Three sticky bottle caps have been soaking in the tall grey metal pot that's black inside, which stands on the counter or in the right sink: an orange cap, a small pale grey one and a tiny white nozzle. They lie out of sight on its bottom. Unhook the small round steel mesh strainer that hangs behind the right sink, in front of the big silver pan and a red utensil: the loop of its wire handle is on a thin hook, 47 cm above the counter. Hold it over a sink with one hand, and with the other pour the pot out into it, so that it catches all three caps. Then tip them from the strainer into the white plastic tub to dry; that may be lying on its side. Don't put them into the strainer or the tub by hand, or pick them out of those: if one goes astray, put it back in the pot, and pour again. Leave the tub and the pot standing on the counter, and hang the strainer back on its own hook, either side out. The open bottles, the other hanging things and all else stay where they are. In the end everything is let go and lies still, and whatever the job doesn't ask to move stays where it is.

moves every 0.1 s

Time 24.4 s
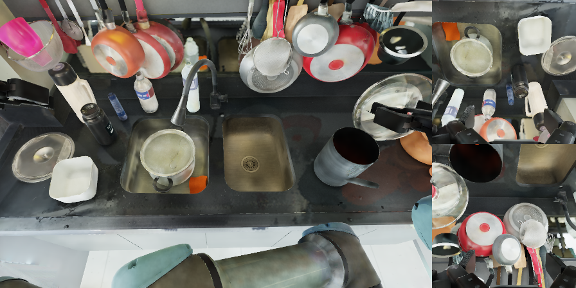C557 R594588331496553585400499496087 L414585327499586550400500498088

R502505501498501500460 L505501503501500500460
R504510502496502501460 L510501507501500500460
R509525504490504502460 L525503516503500499460
R513536506486505503470 L535505522505500499475
R519551509479508504485 L551507532507500498492
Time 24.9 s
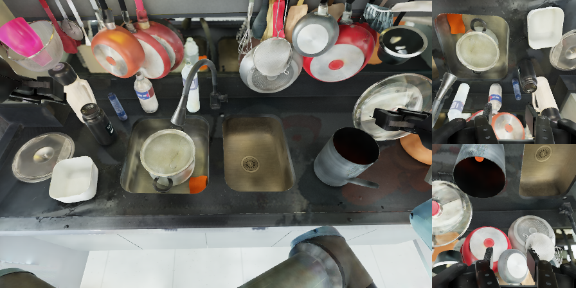C557 R597598332499564577400497501043 L424587333500584554400501498045

R523558510475510505494 L559509537508500498500
R528560511472511505500 L566510542508500497500
R530555510472511505500 L567510542509500498500
R532546511472511505500 L567510542508500498500
R531541511472512505500 L567511542508500498500
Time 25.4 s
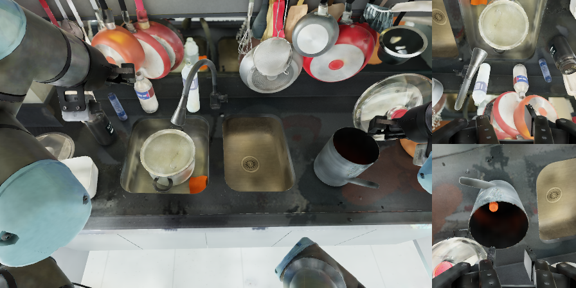C557 R610623337503591542402494521039 L453591352503576565400505499044

R530532511472511505500 L567513541507499498500
R528526511473511505500 L567512541508499498500
R523516510477509504500 L567512541507499498500
R519513509480508503500 L567513542507499498500
R512507506487505502500 L567513541506498499500
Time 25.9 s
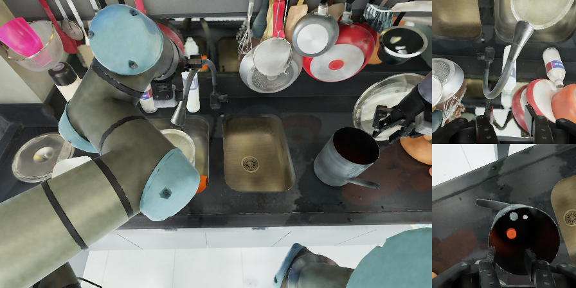C557 R621632341501600505407499536039 L483597371504568573400508498044

R508505504491504502500 L568514541506497499500
R503502501497502501500 L567511540505497499500
R502501501 L568510541505497499500
L568507540504497499500
L569507541504497500500
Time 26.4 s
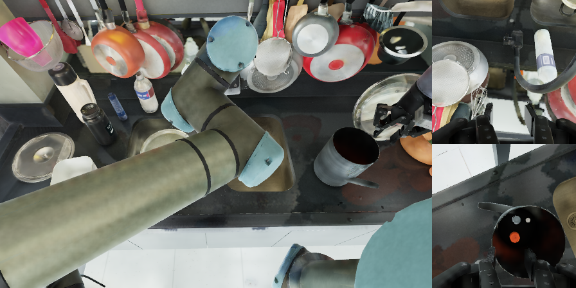C557 R622633342500600500408500539039 L514602390501562578401509494044

L568504540503496500500
L568503540503496500500
L568500539503496500500
L567500539503496500500
L558500534502496501500
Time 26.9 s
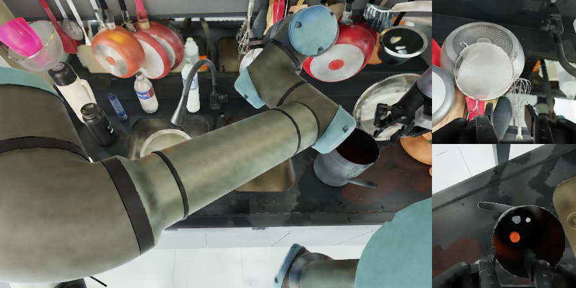C557 R622633342500600500408500539039 L544602408496559581401509488044

L549500529502497500500
L533500519
L523500513501499500500
L510501505
L505501502
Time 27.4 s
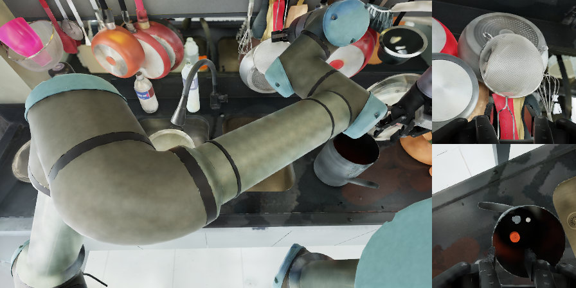C557 R622633342500600500408500539039 L557602415494557582401509486044

hold
hold
R503504499 L500500503
R505509498 L499500507
R511522495 L498499516
R516533493 L497498523
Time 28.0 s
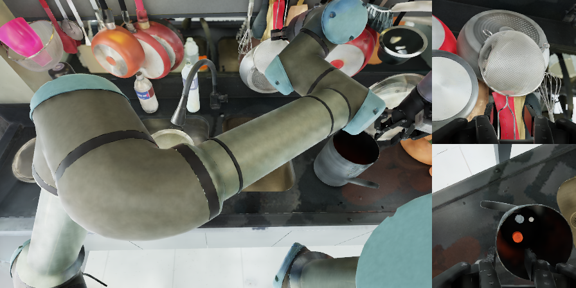C557 R625638341500600500408500539039 L556602419493557582401509486044

R514539493499499500490 L497498525
R509540495499499500490 L497498523
R503539497499499500491 L497499519
R502539498 L498499517
R499530499 L498501514
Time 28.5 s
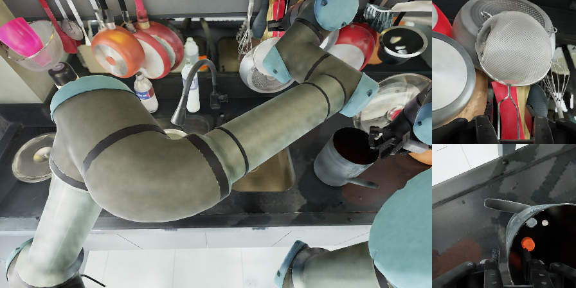C557 R628655340500600500407500538029 L555601428494557582401509486044

R499522499 L498500512
R499511499500500500470 L499500507500500500460
R499506499500500501470 L499500503500500500460
R499503499500501501471 L500501501500500500460
R500502499500500500487 L499500501500500500473
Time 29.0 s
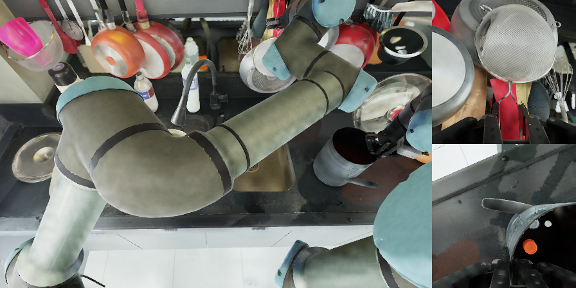C557 R628659340500600500408500538005 L555601430494557582401509486027

R500502499499500500494 L499500501500500500473
R500502499499500500494 L499500501500500500473
R499502499499500501494
R499502499
R498502499
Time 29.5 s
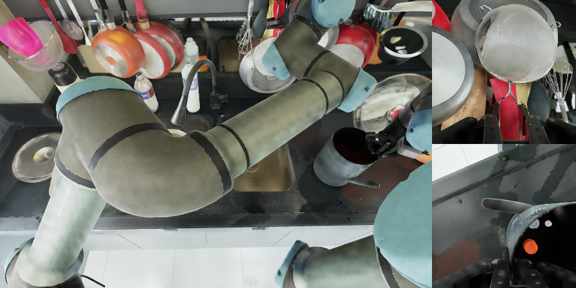C557 R628659340500600500407500538006 L555601430494557582401509486027

R498502499
R499502499
R499502499
R499502499
R498502499
R498502499
R499502499
R499502499
R499502499 L501496500
R498502499 L501492500
R498502499 L501490494
R499502499 L502491488
R499502499 L503494478
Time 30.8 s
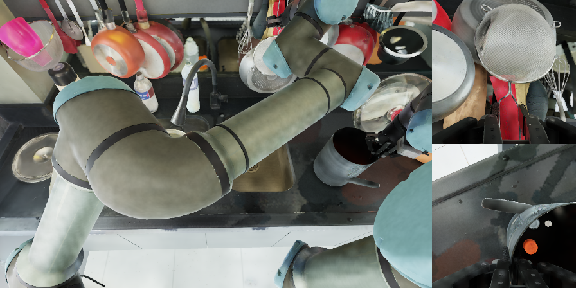C557 R628659340500600500407500538006 L555599428493557582401509486027

R499502499 L505496472
R498496499 L502501472501499500490
R498490499 L499502475501497500490
R498476500500500499494 L489510471502493501490
R498465502501499498494 L482516464503490501490
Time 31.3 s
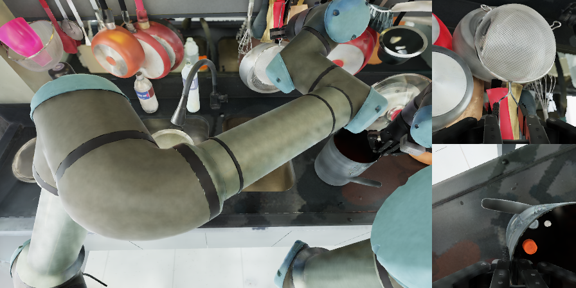C557 R628654339500600500407500538006 L553602416488556582402508480027

R488458507502492495494 L472525454505485502490
R479457511503486492494 L467528449506482502490
R467455516505479488494 L463532445506480502490
R463452519506476486494 L462533445506480502490
R458450522507473484494 L462534445507479502490
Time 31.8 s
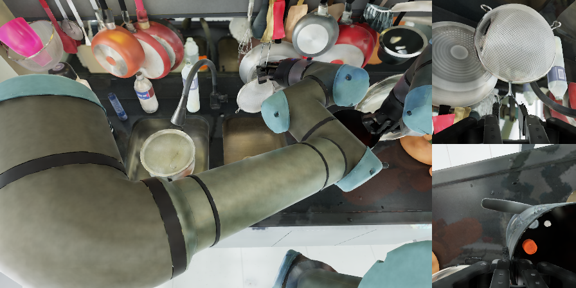C557 R616634345515599508402514512006 L538617393462548579412507453027

R458449523508473484494 L462533444508479503490
R458450522509474483494 L462531443510480503490
R459451523510475483494 L462530442512481503490
R458453523512475483494 L467523444518484504490
R458453523513475484494 L471517447522487505490
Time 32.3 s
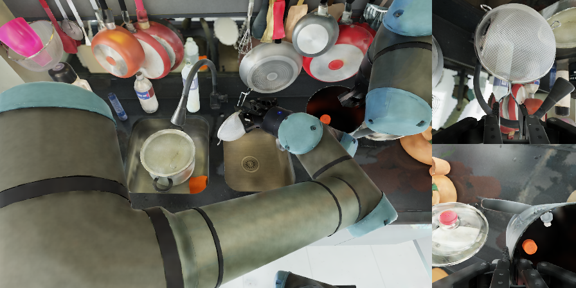C557 R597612356532589533412540477006 L521631367437530571429514431027

R458455523514476484494 L481505455526493508490
R459457523514477484494 L487497461528498508490
R458458523516477485494 L497487471529503509490
R458459522516477485494 L502482477529506509490
R458460521517476486494 L508476484528508510490
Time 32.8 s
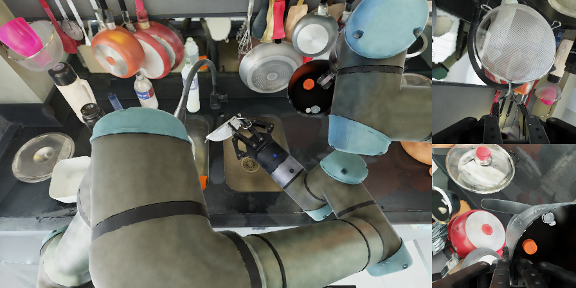C557 R578592366533568565437567461005 L517628352435488575426533442027

R458462521517476486494 L510474487528510510490
R457465520518476488494 L512472490527512510490
R455466519518476490494 L513472491527513510490
R455469518518475492494 L513472491527513510490
R455471517518475492494 L511472491527513510490
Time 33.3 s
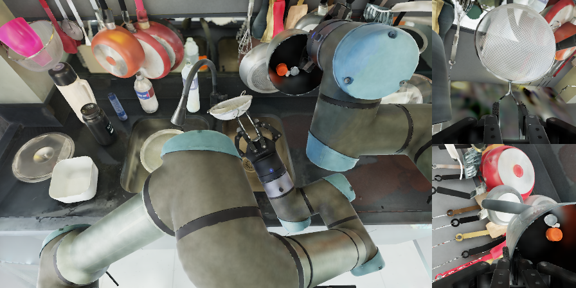C557 R557576375511541590465587465005 L522615348455446571412538473027

R455474516519475494494 L510473490526515509490
R455476514519475495494 L509475490525516509490
R456477513518474496494 L507478490524519508490
R457478512518474496494 L506479489523520507490
R463482511515478497494 L502485489518524505490
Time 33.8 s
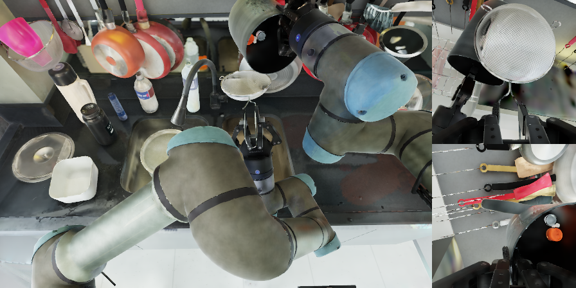C557 R537566381475514596483597481005 L525605343482417553405529512027

R469483509513482498494 L499489489514525503490
R479488506509488499494 L496494490509524502490
R486492504506492499494 L496494491508520501490
R494496502503496500494 L498496494505514501490
R498497501 L499496496503509501490
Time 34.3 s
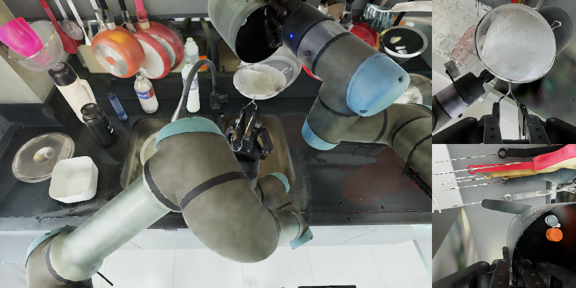C557 R529562383460504592487599490005 L524602340500410544413522544027

L500498498501504501490
L499498499
L500498499
L500498499
L500498499
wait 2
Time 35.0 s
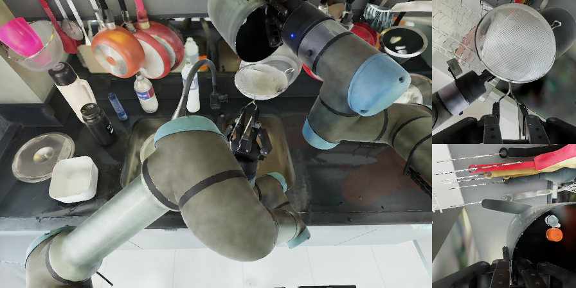C557 R529562383460503592487599490005 L524602340501410544414521547027

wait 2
R501502497502500501494
R502503495505500502494
R505507488510500504494
R507509484513500505494
R508511482514500506494
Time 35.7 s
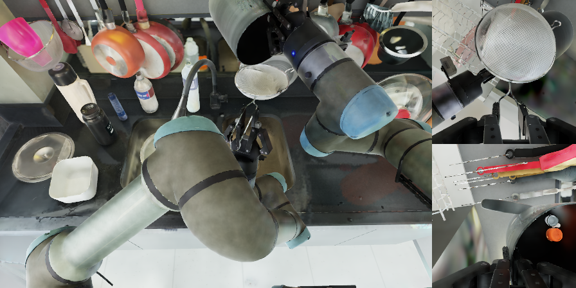C557 R531563378460489591481598504005 L524602339501410544414521547027

R507509484513500506494
R506507486511500505494
R506506487510500505494
R505506488509500504494
R505506488509500504494
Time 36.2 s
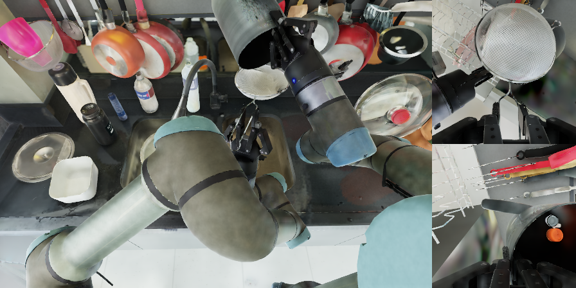C557 R534566372462470587474594521005 L524602339501410544414521547027

R505505488509501504494
R506504488509501504494
R505504489509500504494
R505504489509500504494
R505505489509500504494
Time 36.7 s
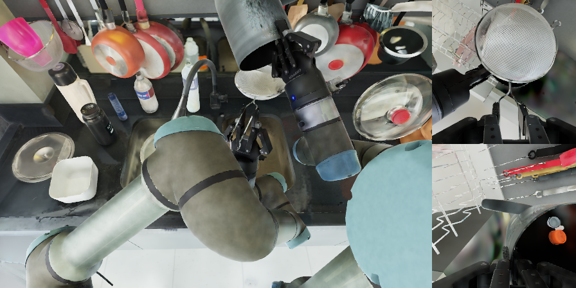C557 R536567367464455582468588535005 L524602339501410544414521547027

R505504489509500504494
R504504489509500504494
R505504490509500504494
R505504491507500504494
R504503493506500503494
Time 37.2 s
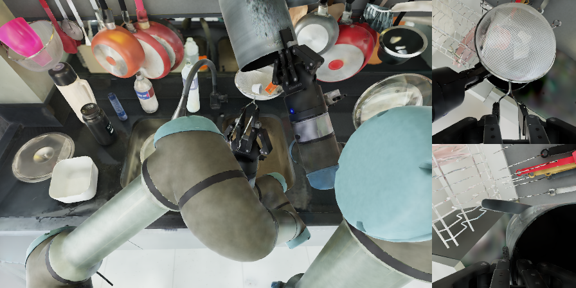C557 R538569362467442575463580546005 L524602339501410544414521547027

R502502496503500502494
hold
hold
hold
hold
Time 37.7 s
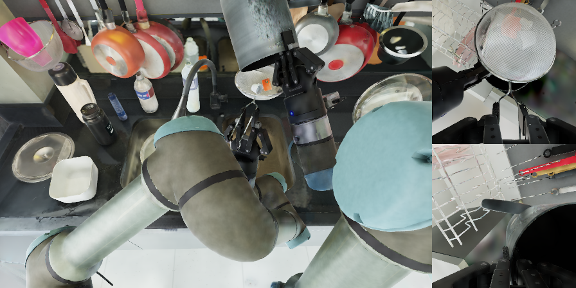C557 R539569361468440573462579548005 L524602339501410544414521547027

hold
R502500500498502500494 L495501499499498500490
R505500500496503500494 L490502497499496500490
R511498497492508500494 L476505493497490501490
R515497496488510500494 L465506490496485502490
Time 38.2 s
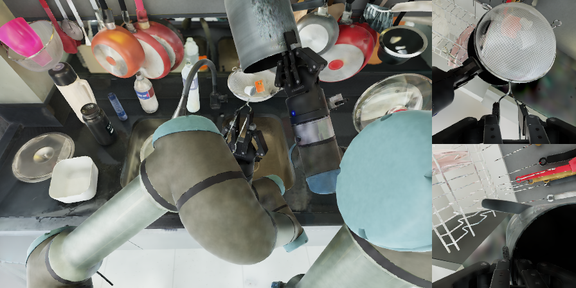C557 R541569361473446579464582544005 L519603338499411546411522539027

R521496493483515500494 L450509486494479503490
R524496492479517500494 L442510484493476503490
R527496490477520500494 L437511482492474503490
R528495491476520500494 L436509483492474502490
R529498491476520501494 L435508484493474500490
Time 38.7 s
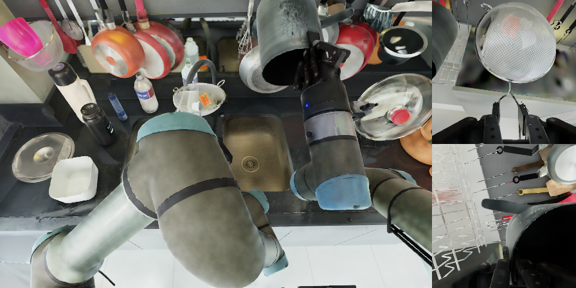C557 R553568358499477597474594522005 L492607330483416552402520501027

R530500490476520502494 L434506485493473499490
R530506490477520504494 L433506486492473497490
R530508491477519506494 L433505487492474496490
R530514492478519509494 L434510487491474495490
R530516492478519510494 L435513487491474494490
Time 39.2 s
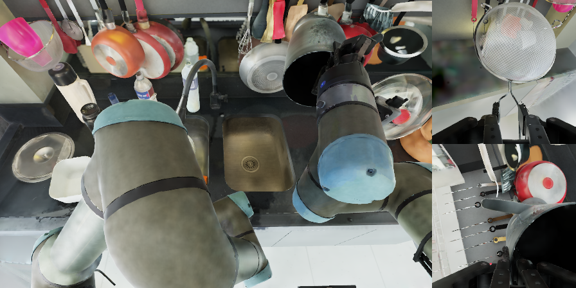C557 R567573355529516594468595494005 L461610323457424549412522458027

R530522492479519512494 L435522486490474492490
R530525492479519514494 L434527485490474491490
R530529492480519516494 L435533484489474490490
R531531493481519516494 L437535484489474490490
R531534493482519517494 L448531487490479491490
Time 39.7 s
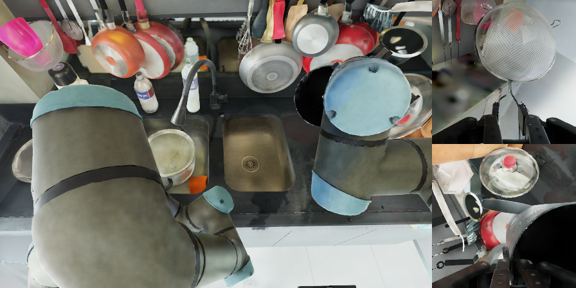C557 R581587351546553571444579477005 L432623316429440537440524424027

R530536494483519518494 L456527489492482492490
R529538494483519519494 L472517493495489495490
R529540494484519519494 L480512495497492496490
R531541494485519519494 L492505498498497499490
R531542493485519519494 L496503499
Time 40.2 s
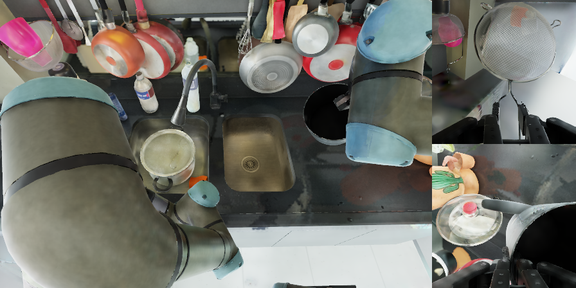C557 R594605348542582538417552480005 L422630313420448530454522414027

R533543493486520520494
R533545492487521520494
R536548491489522520494
R537550490490522520494
R540553489493524520494
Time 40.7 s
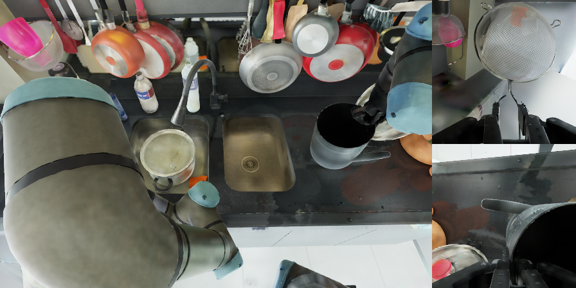C557 R610627344522597510402521504005 L422630313420448530454522414027

R542555489495525519494
R541554488497524517494
R539551488497522516494
R528542491499516512494
R519536494499511508494
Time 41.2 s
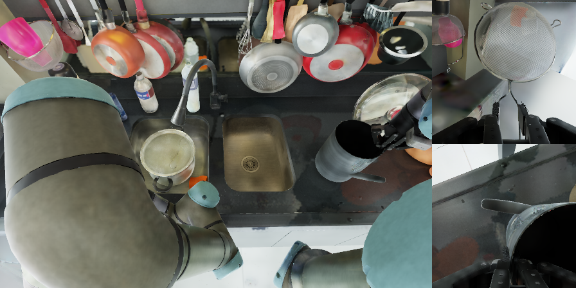C557 R627650340499600501407499536005 L422630313420448530454522414027

R507527498500505504494
R503521499
R500514500
R500511500
R500506500
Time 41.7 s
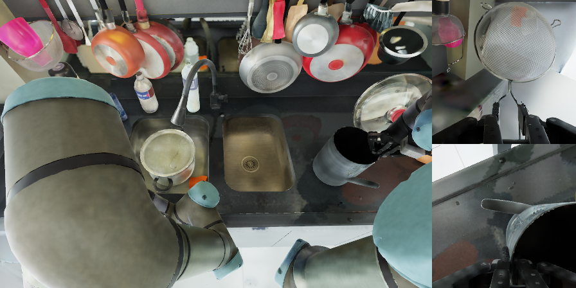C557 R628658339497600501408496539005 L422630313420448530454522414027

R500503500
hold
hold
hold
R500500500500500500528 L499500500500500499490
R500499500500500500528 L498500501499500498490
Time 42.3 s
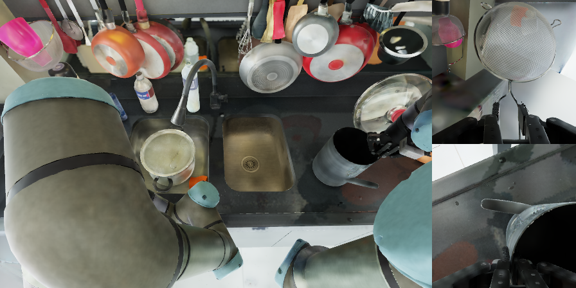C557 R628658339496600501408496539011 L422630313420448530454522414027

R500499500500500500528 L494501502498500495490
R500499500500500500516 L492501504497500492490
R500494500 L489502505496499490490
R500489500 L488503506496499489490
R500475500 L485504506495500489490
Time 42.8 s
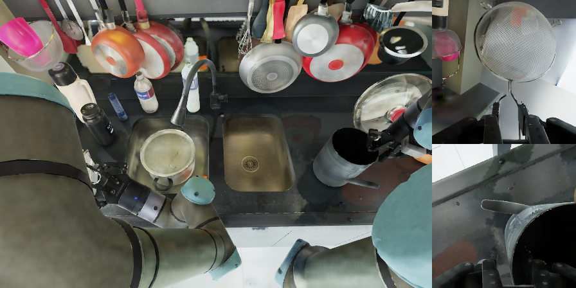C557 R628656339496600501408496539033 L417631315414461532457523412027

R500465500 L485504506495500489490
R500458500500500499500 L486504505495500490490
R500459500499500498500 L487504505496499491490
R500469500499500497500 L490503504498500493490
R500478501499500497500 L493502503498500495490
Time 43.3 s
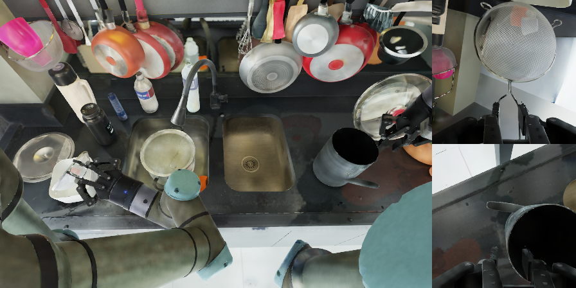C557 R628640339499600500408499539033 L412633317409475534461523411027

R500491500 L497501501
R500495500
hold
hold
L497499501500500498490
L494497503498500496490
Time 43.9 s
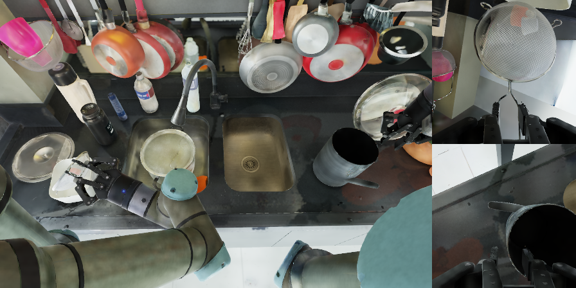C557 R628638339500600500408500539033 L411633318409478534461523411027

L488495505496500492490
L484494507495500489490
L482494508495500488490
L482494508495500488490
L482494508494500488490
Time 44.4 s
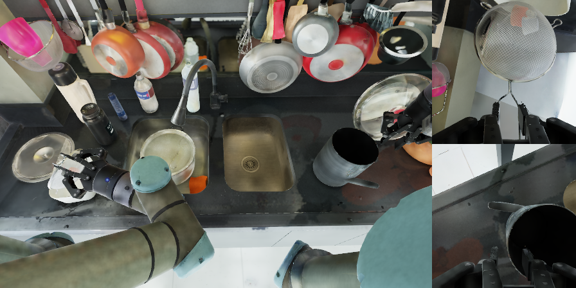C557 R628638339500600500408500539033 L404630321406496535465523409027

L481494508494500487490
L480495509494500487490
L480496509495500488490
L479496510495500487490
L478496511494500486490
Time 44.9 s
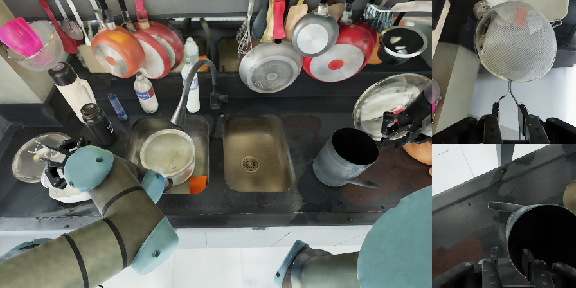C557 R628638339500600500408500539033 L394628325408518534470521407027

L476496511493500485490
L476498511493500486490
L476499510493500486490
L476500511494500486490
L476501510493500485490
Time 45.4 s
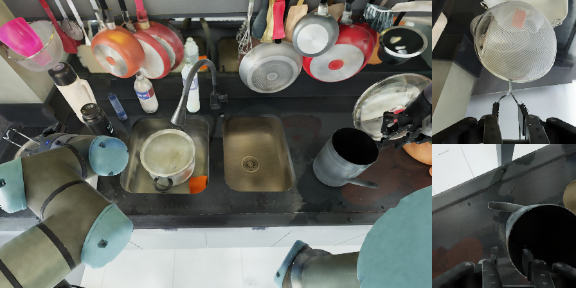C557 R628638339500600500408500539033 L384628330415543531475518405027

L476503510494500485490
L476504510493500486490
L477505511494500486490
L482504509495500489490
L487503506497500492490
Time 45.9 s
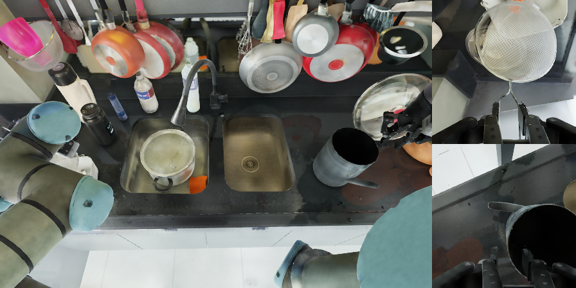C557 R628638339500600500408500539033 L374630334426562526478514403027

L494501503498500496490
L498500502
hold
hold
hold
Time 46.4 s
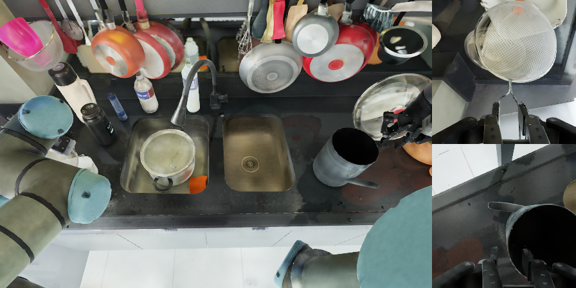C557 R628638339500600500408500539033 L373631334428564525479514403027

hold
hold
hold
hold
L500494500
L500488500
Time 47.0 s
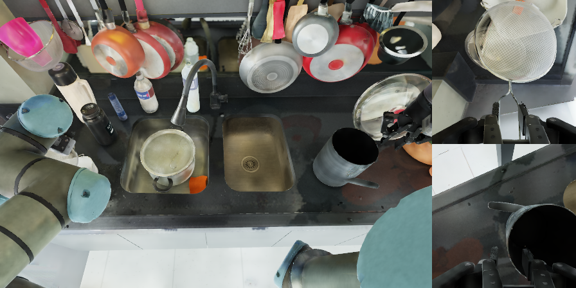C557 R628638339500600500408500539033 L373629334428564525479514403027

L503482501501501500490
L506481502501502499490
L520482507501506495490
L533484511502509491490
L553485517503515486490
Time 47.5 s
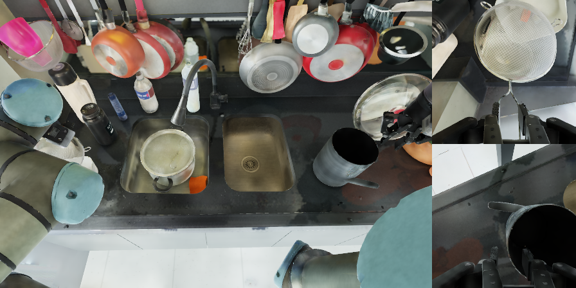C557 R628638339500600500408500539033 L381622337435569532472517406027

L563485521505518484490
L572487524505520482490
L573489525505520481490
L575489525505520482490
L574488525505520483490
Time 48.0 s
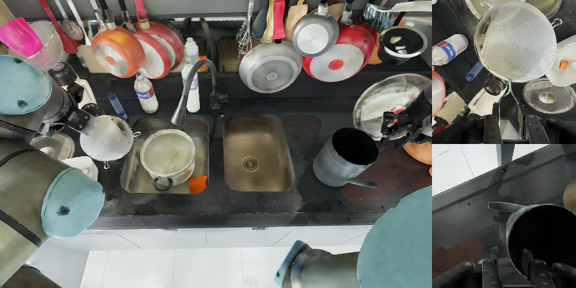C557 R628638339500600500408500539033 L414616349470579553452536420027

L574489526505518486490
L573489527505517487490
L574489528505515490490
L573489528506515491490
L573489529506513494490
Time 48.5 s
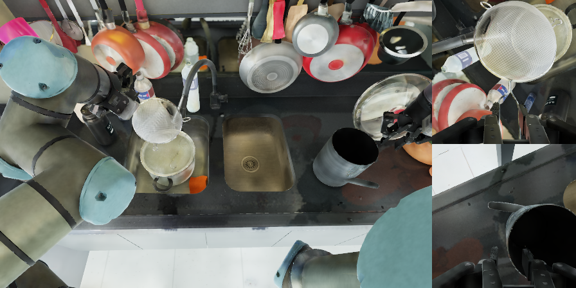C557 R628638339500600500408500539033 L447611361499577564441551437027

L571489529507512495490
L572488530507511498490
L570489531507510499490
L571489532507509502490
L570490532507508503490
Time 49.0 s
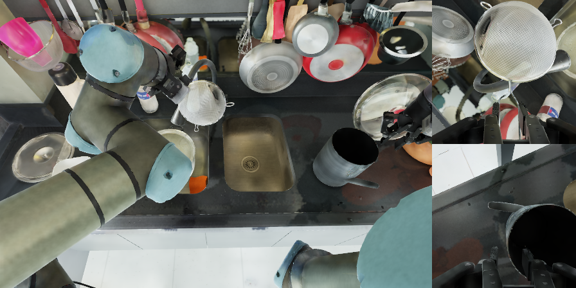C557 R628638339500600500408500539033 L479606376512570571433558454027

L570490532507508506490
L569491532506508507490
L569491533506508510490
L569492533506507512490
L569493533506507516490
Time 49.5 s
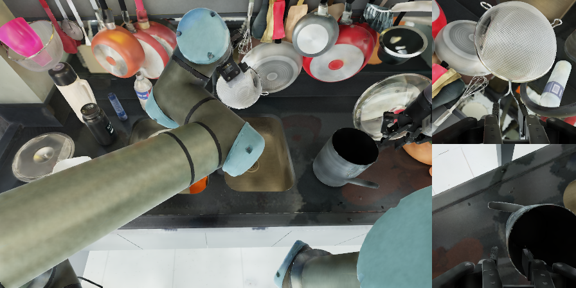C557 R628638339500600500408500539033 L511601391511564576420551468027

L569494533506507518490
L569495534506506520490
L568496535506506521490
L566496535506505521490
L563496535505506521490
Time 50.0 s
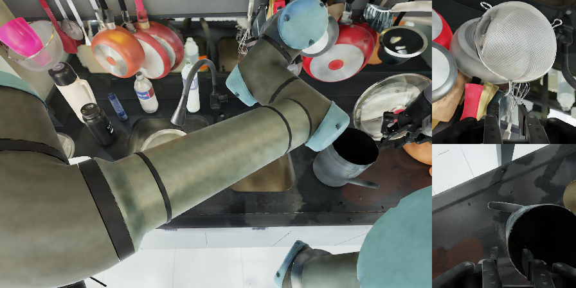C557 R628638339500600500408500539033 L542599407499559581405525480027

L552497532505504518490
L542498530504504515490
L524500527502502509490
L513500526501501505490
L501501522
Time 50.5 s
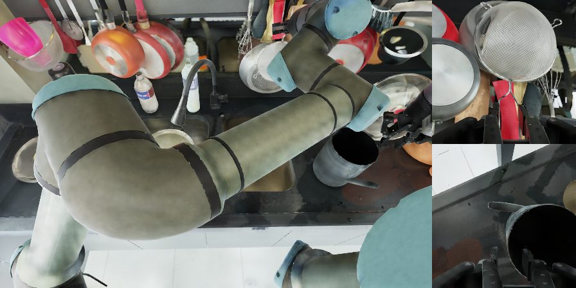C557 R628638339500600500408500539033 L556598420493554584402509485027

L498502519
L497501511
L498502505
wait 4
L498501505
L497500510
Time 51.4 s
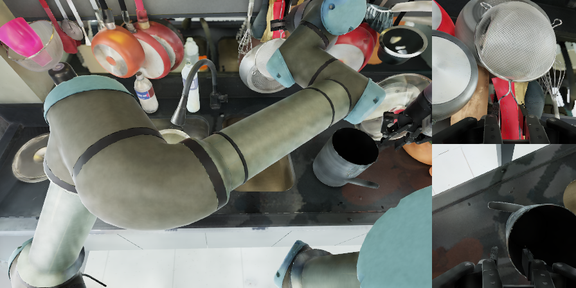C557 R628638339500600500408500539033 L556598424492554584401509485027

L497500515
L498500517
L499503514
L500505510
L500507504
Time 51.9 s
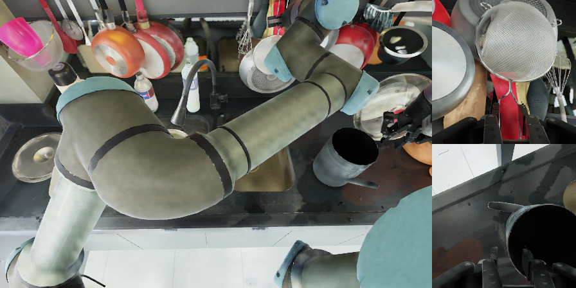C557 R628638339500600500408500539033 L555599430492554584401509485027

L500507502
L500505500
L500503500
hold
hold
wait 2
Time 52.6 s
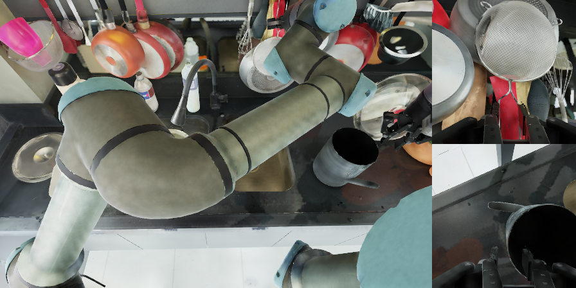C557 R628638339500600500408500539033 L555601430492554584402509485027

L500501500500500500519
L500502500500500500519
L500502500500500500519
L500502500500500500511
L501501496
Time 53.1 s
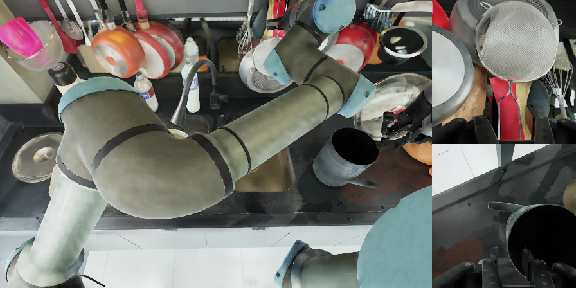C557 R628638339500600500408500539033 L555602430492554584402509485046

L501501491
L502499483
L503497479
L504498471
L504499466
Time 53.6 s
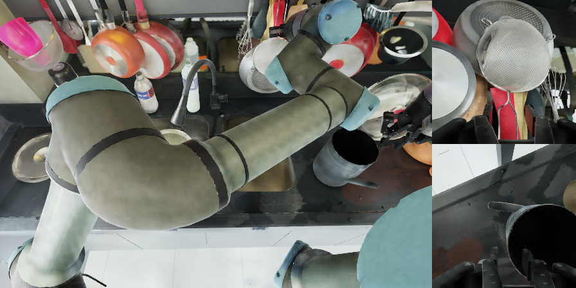C557 R628638339500600500408500539033 L556603421492554584401508485046

L494500458
L484502455
L467504451
L458505450
L451505452
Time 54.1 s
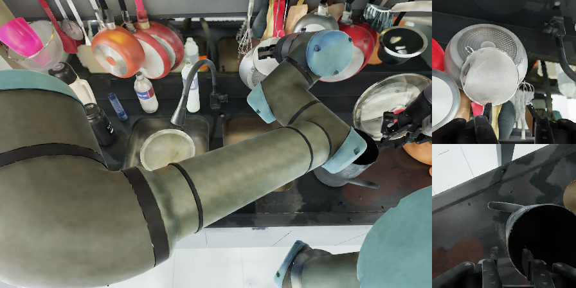C557 R628638339500600500408500539033 L544606400492554584401508485046

L451505455
L458504463
L465503468
L478501479
L485500486
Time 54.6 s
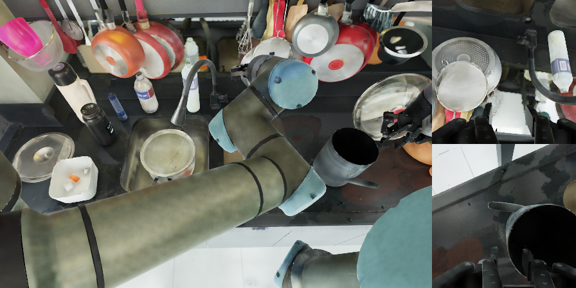C557 R628638339500600500408500539033 L528608386492554584401509485046

L494499494
L498499497
hold
hold
hold
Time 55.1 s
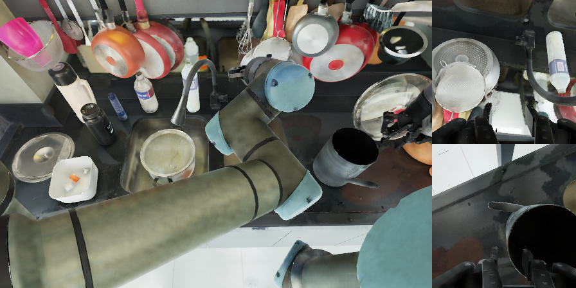C557 R628638339500600500408500539033 L527608385492554584401509485046

hold
hold
hold
hold
hold
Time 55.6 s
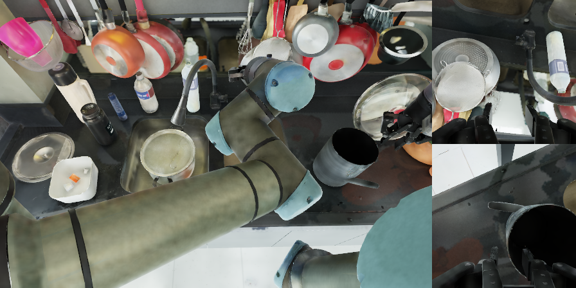C557 R628638339500600500408500539033 L527608384492554584402509485046

hold
hold
hold
hold
hold
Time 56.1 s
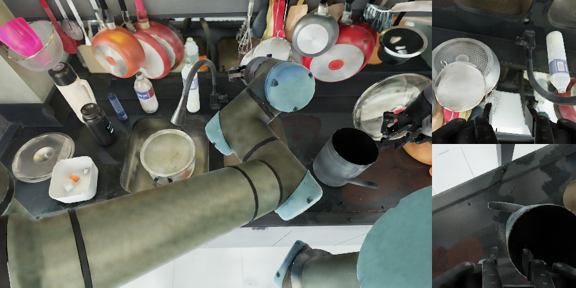C557 R628638339500600500408500539033 L527608384492554584402509485046

done
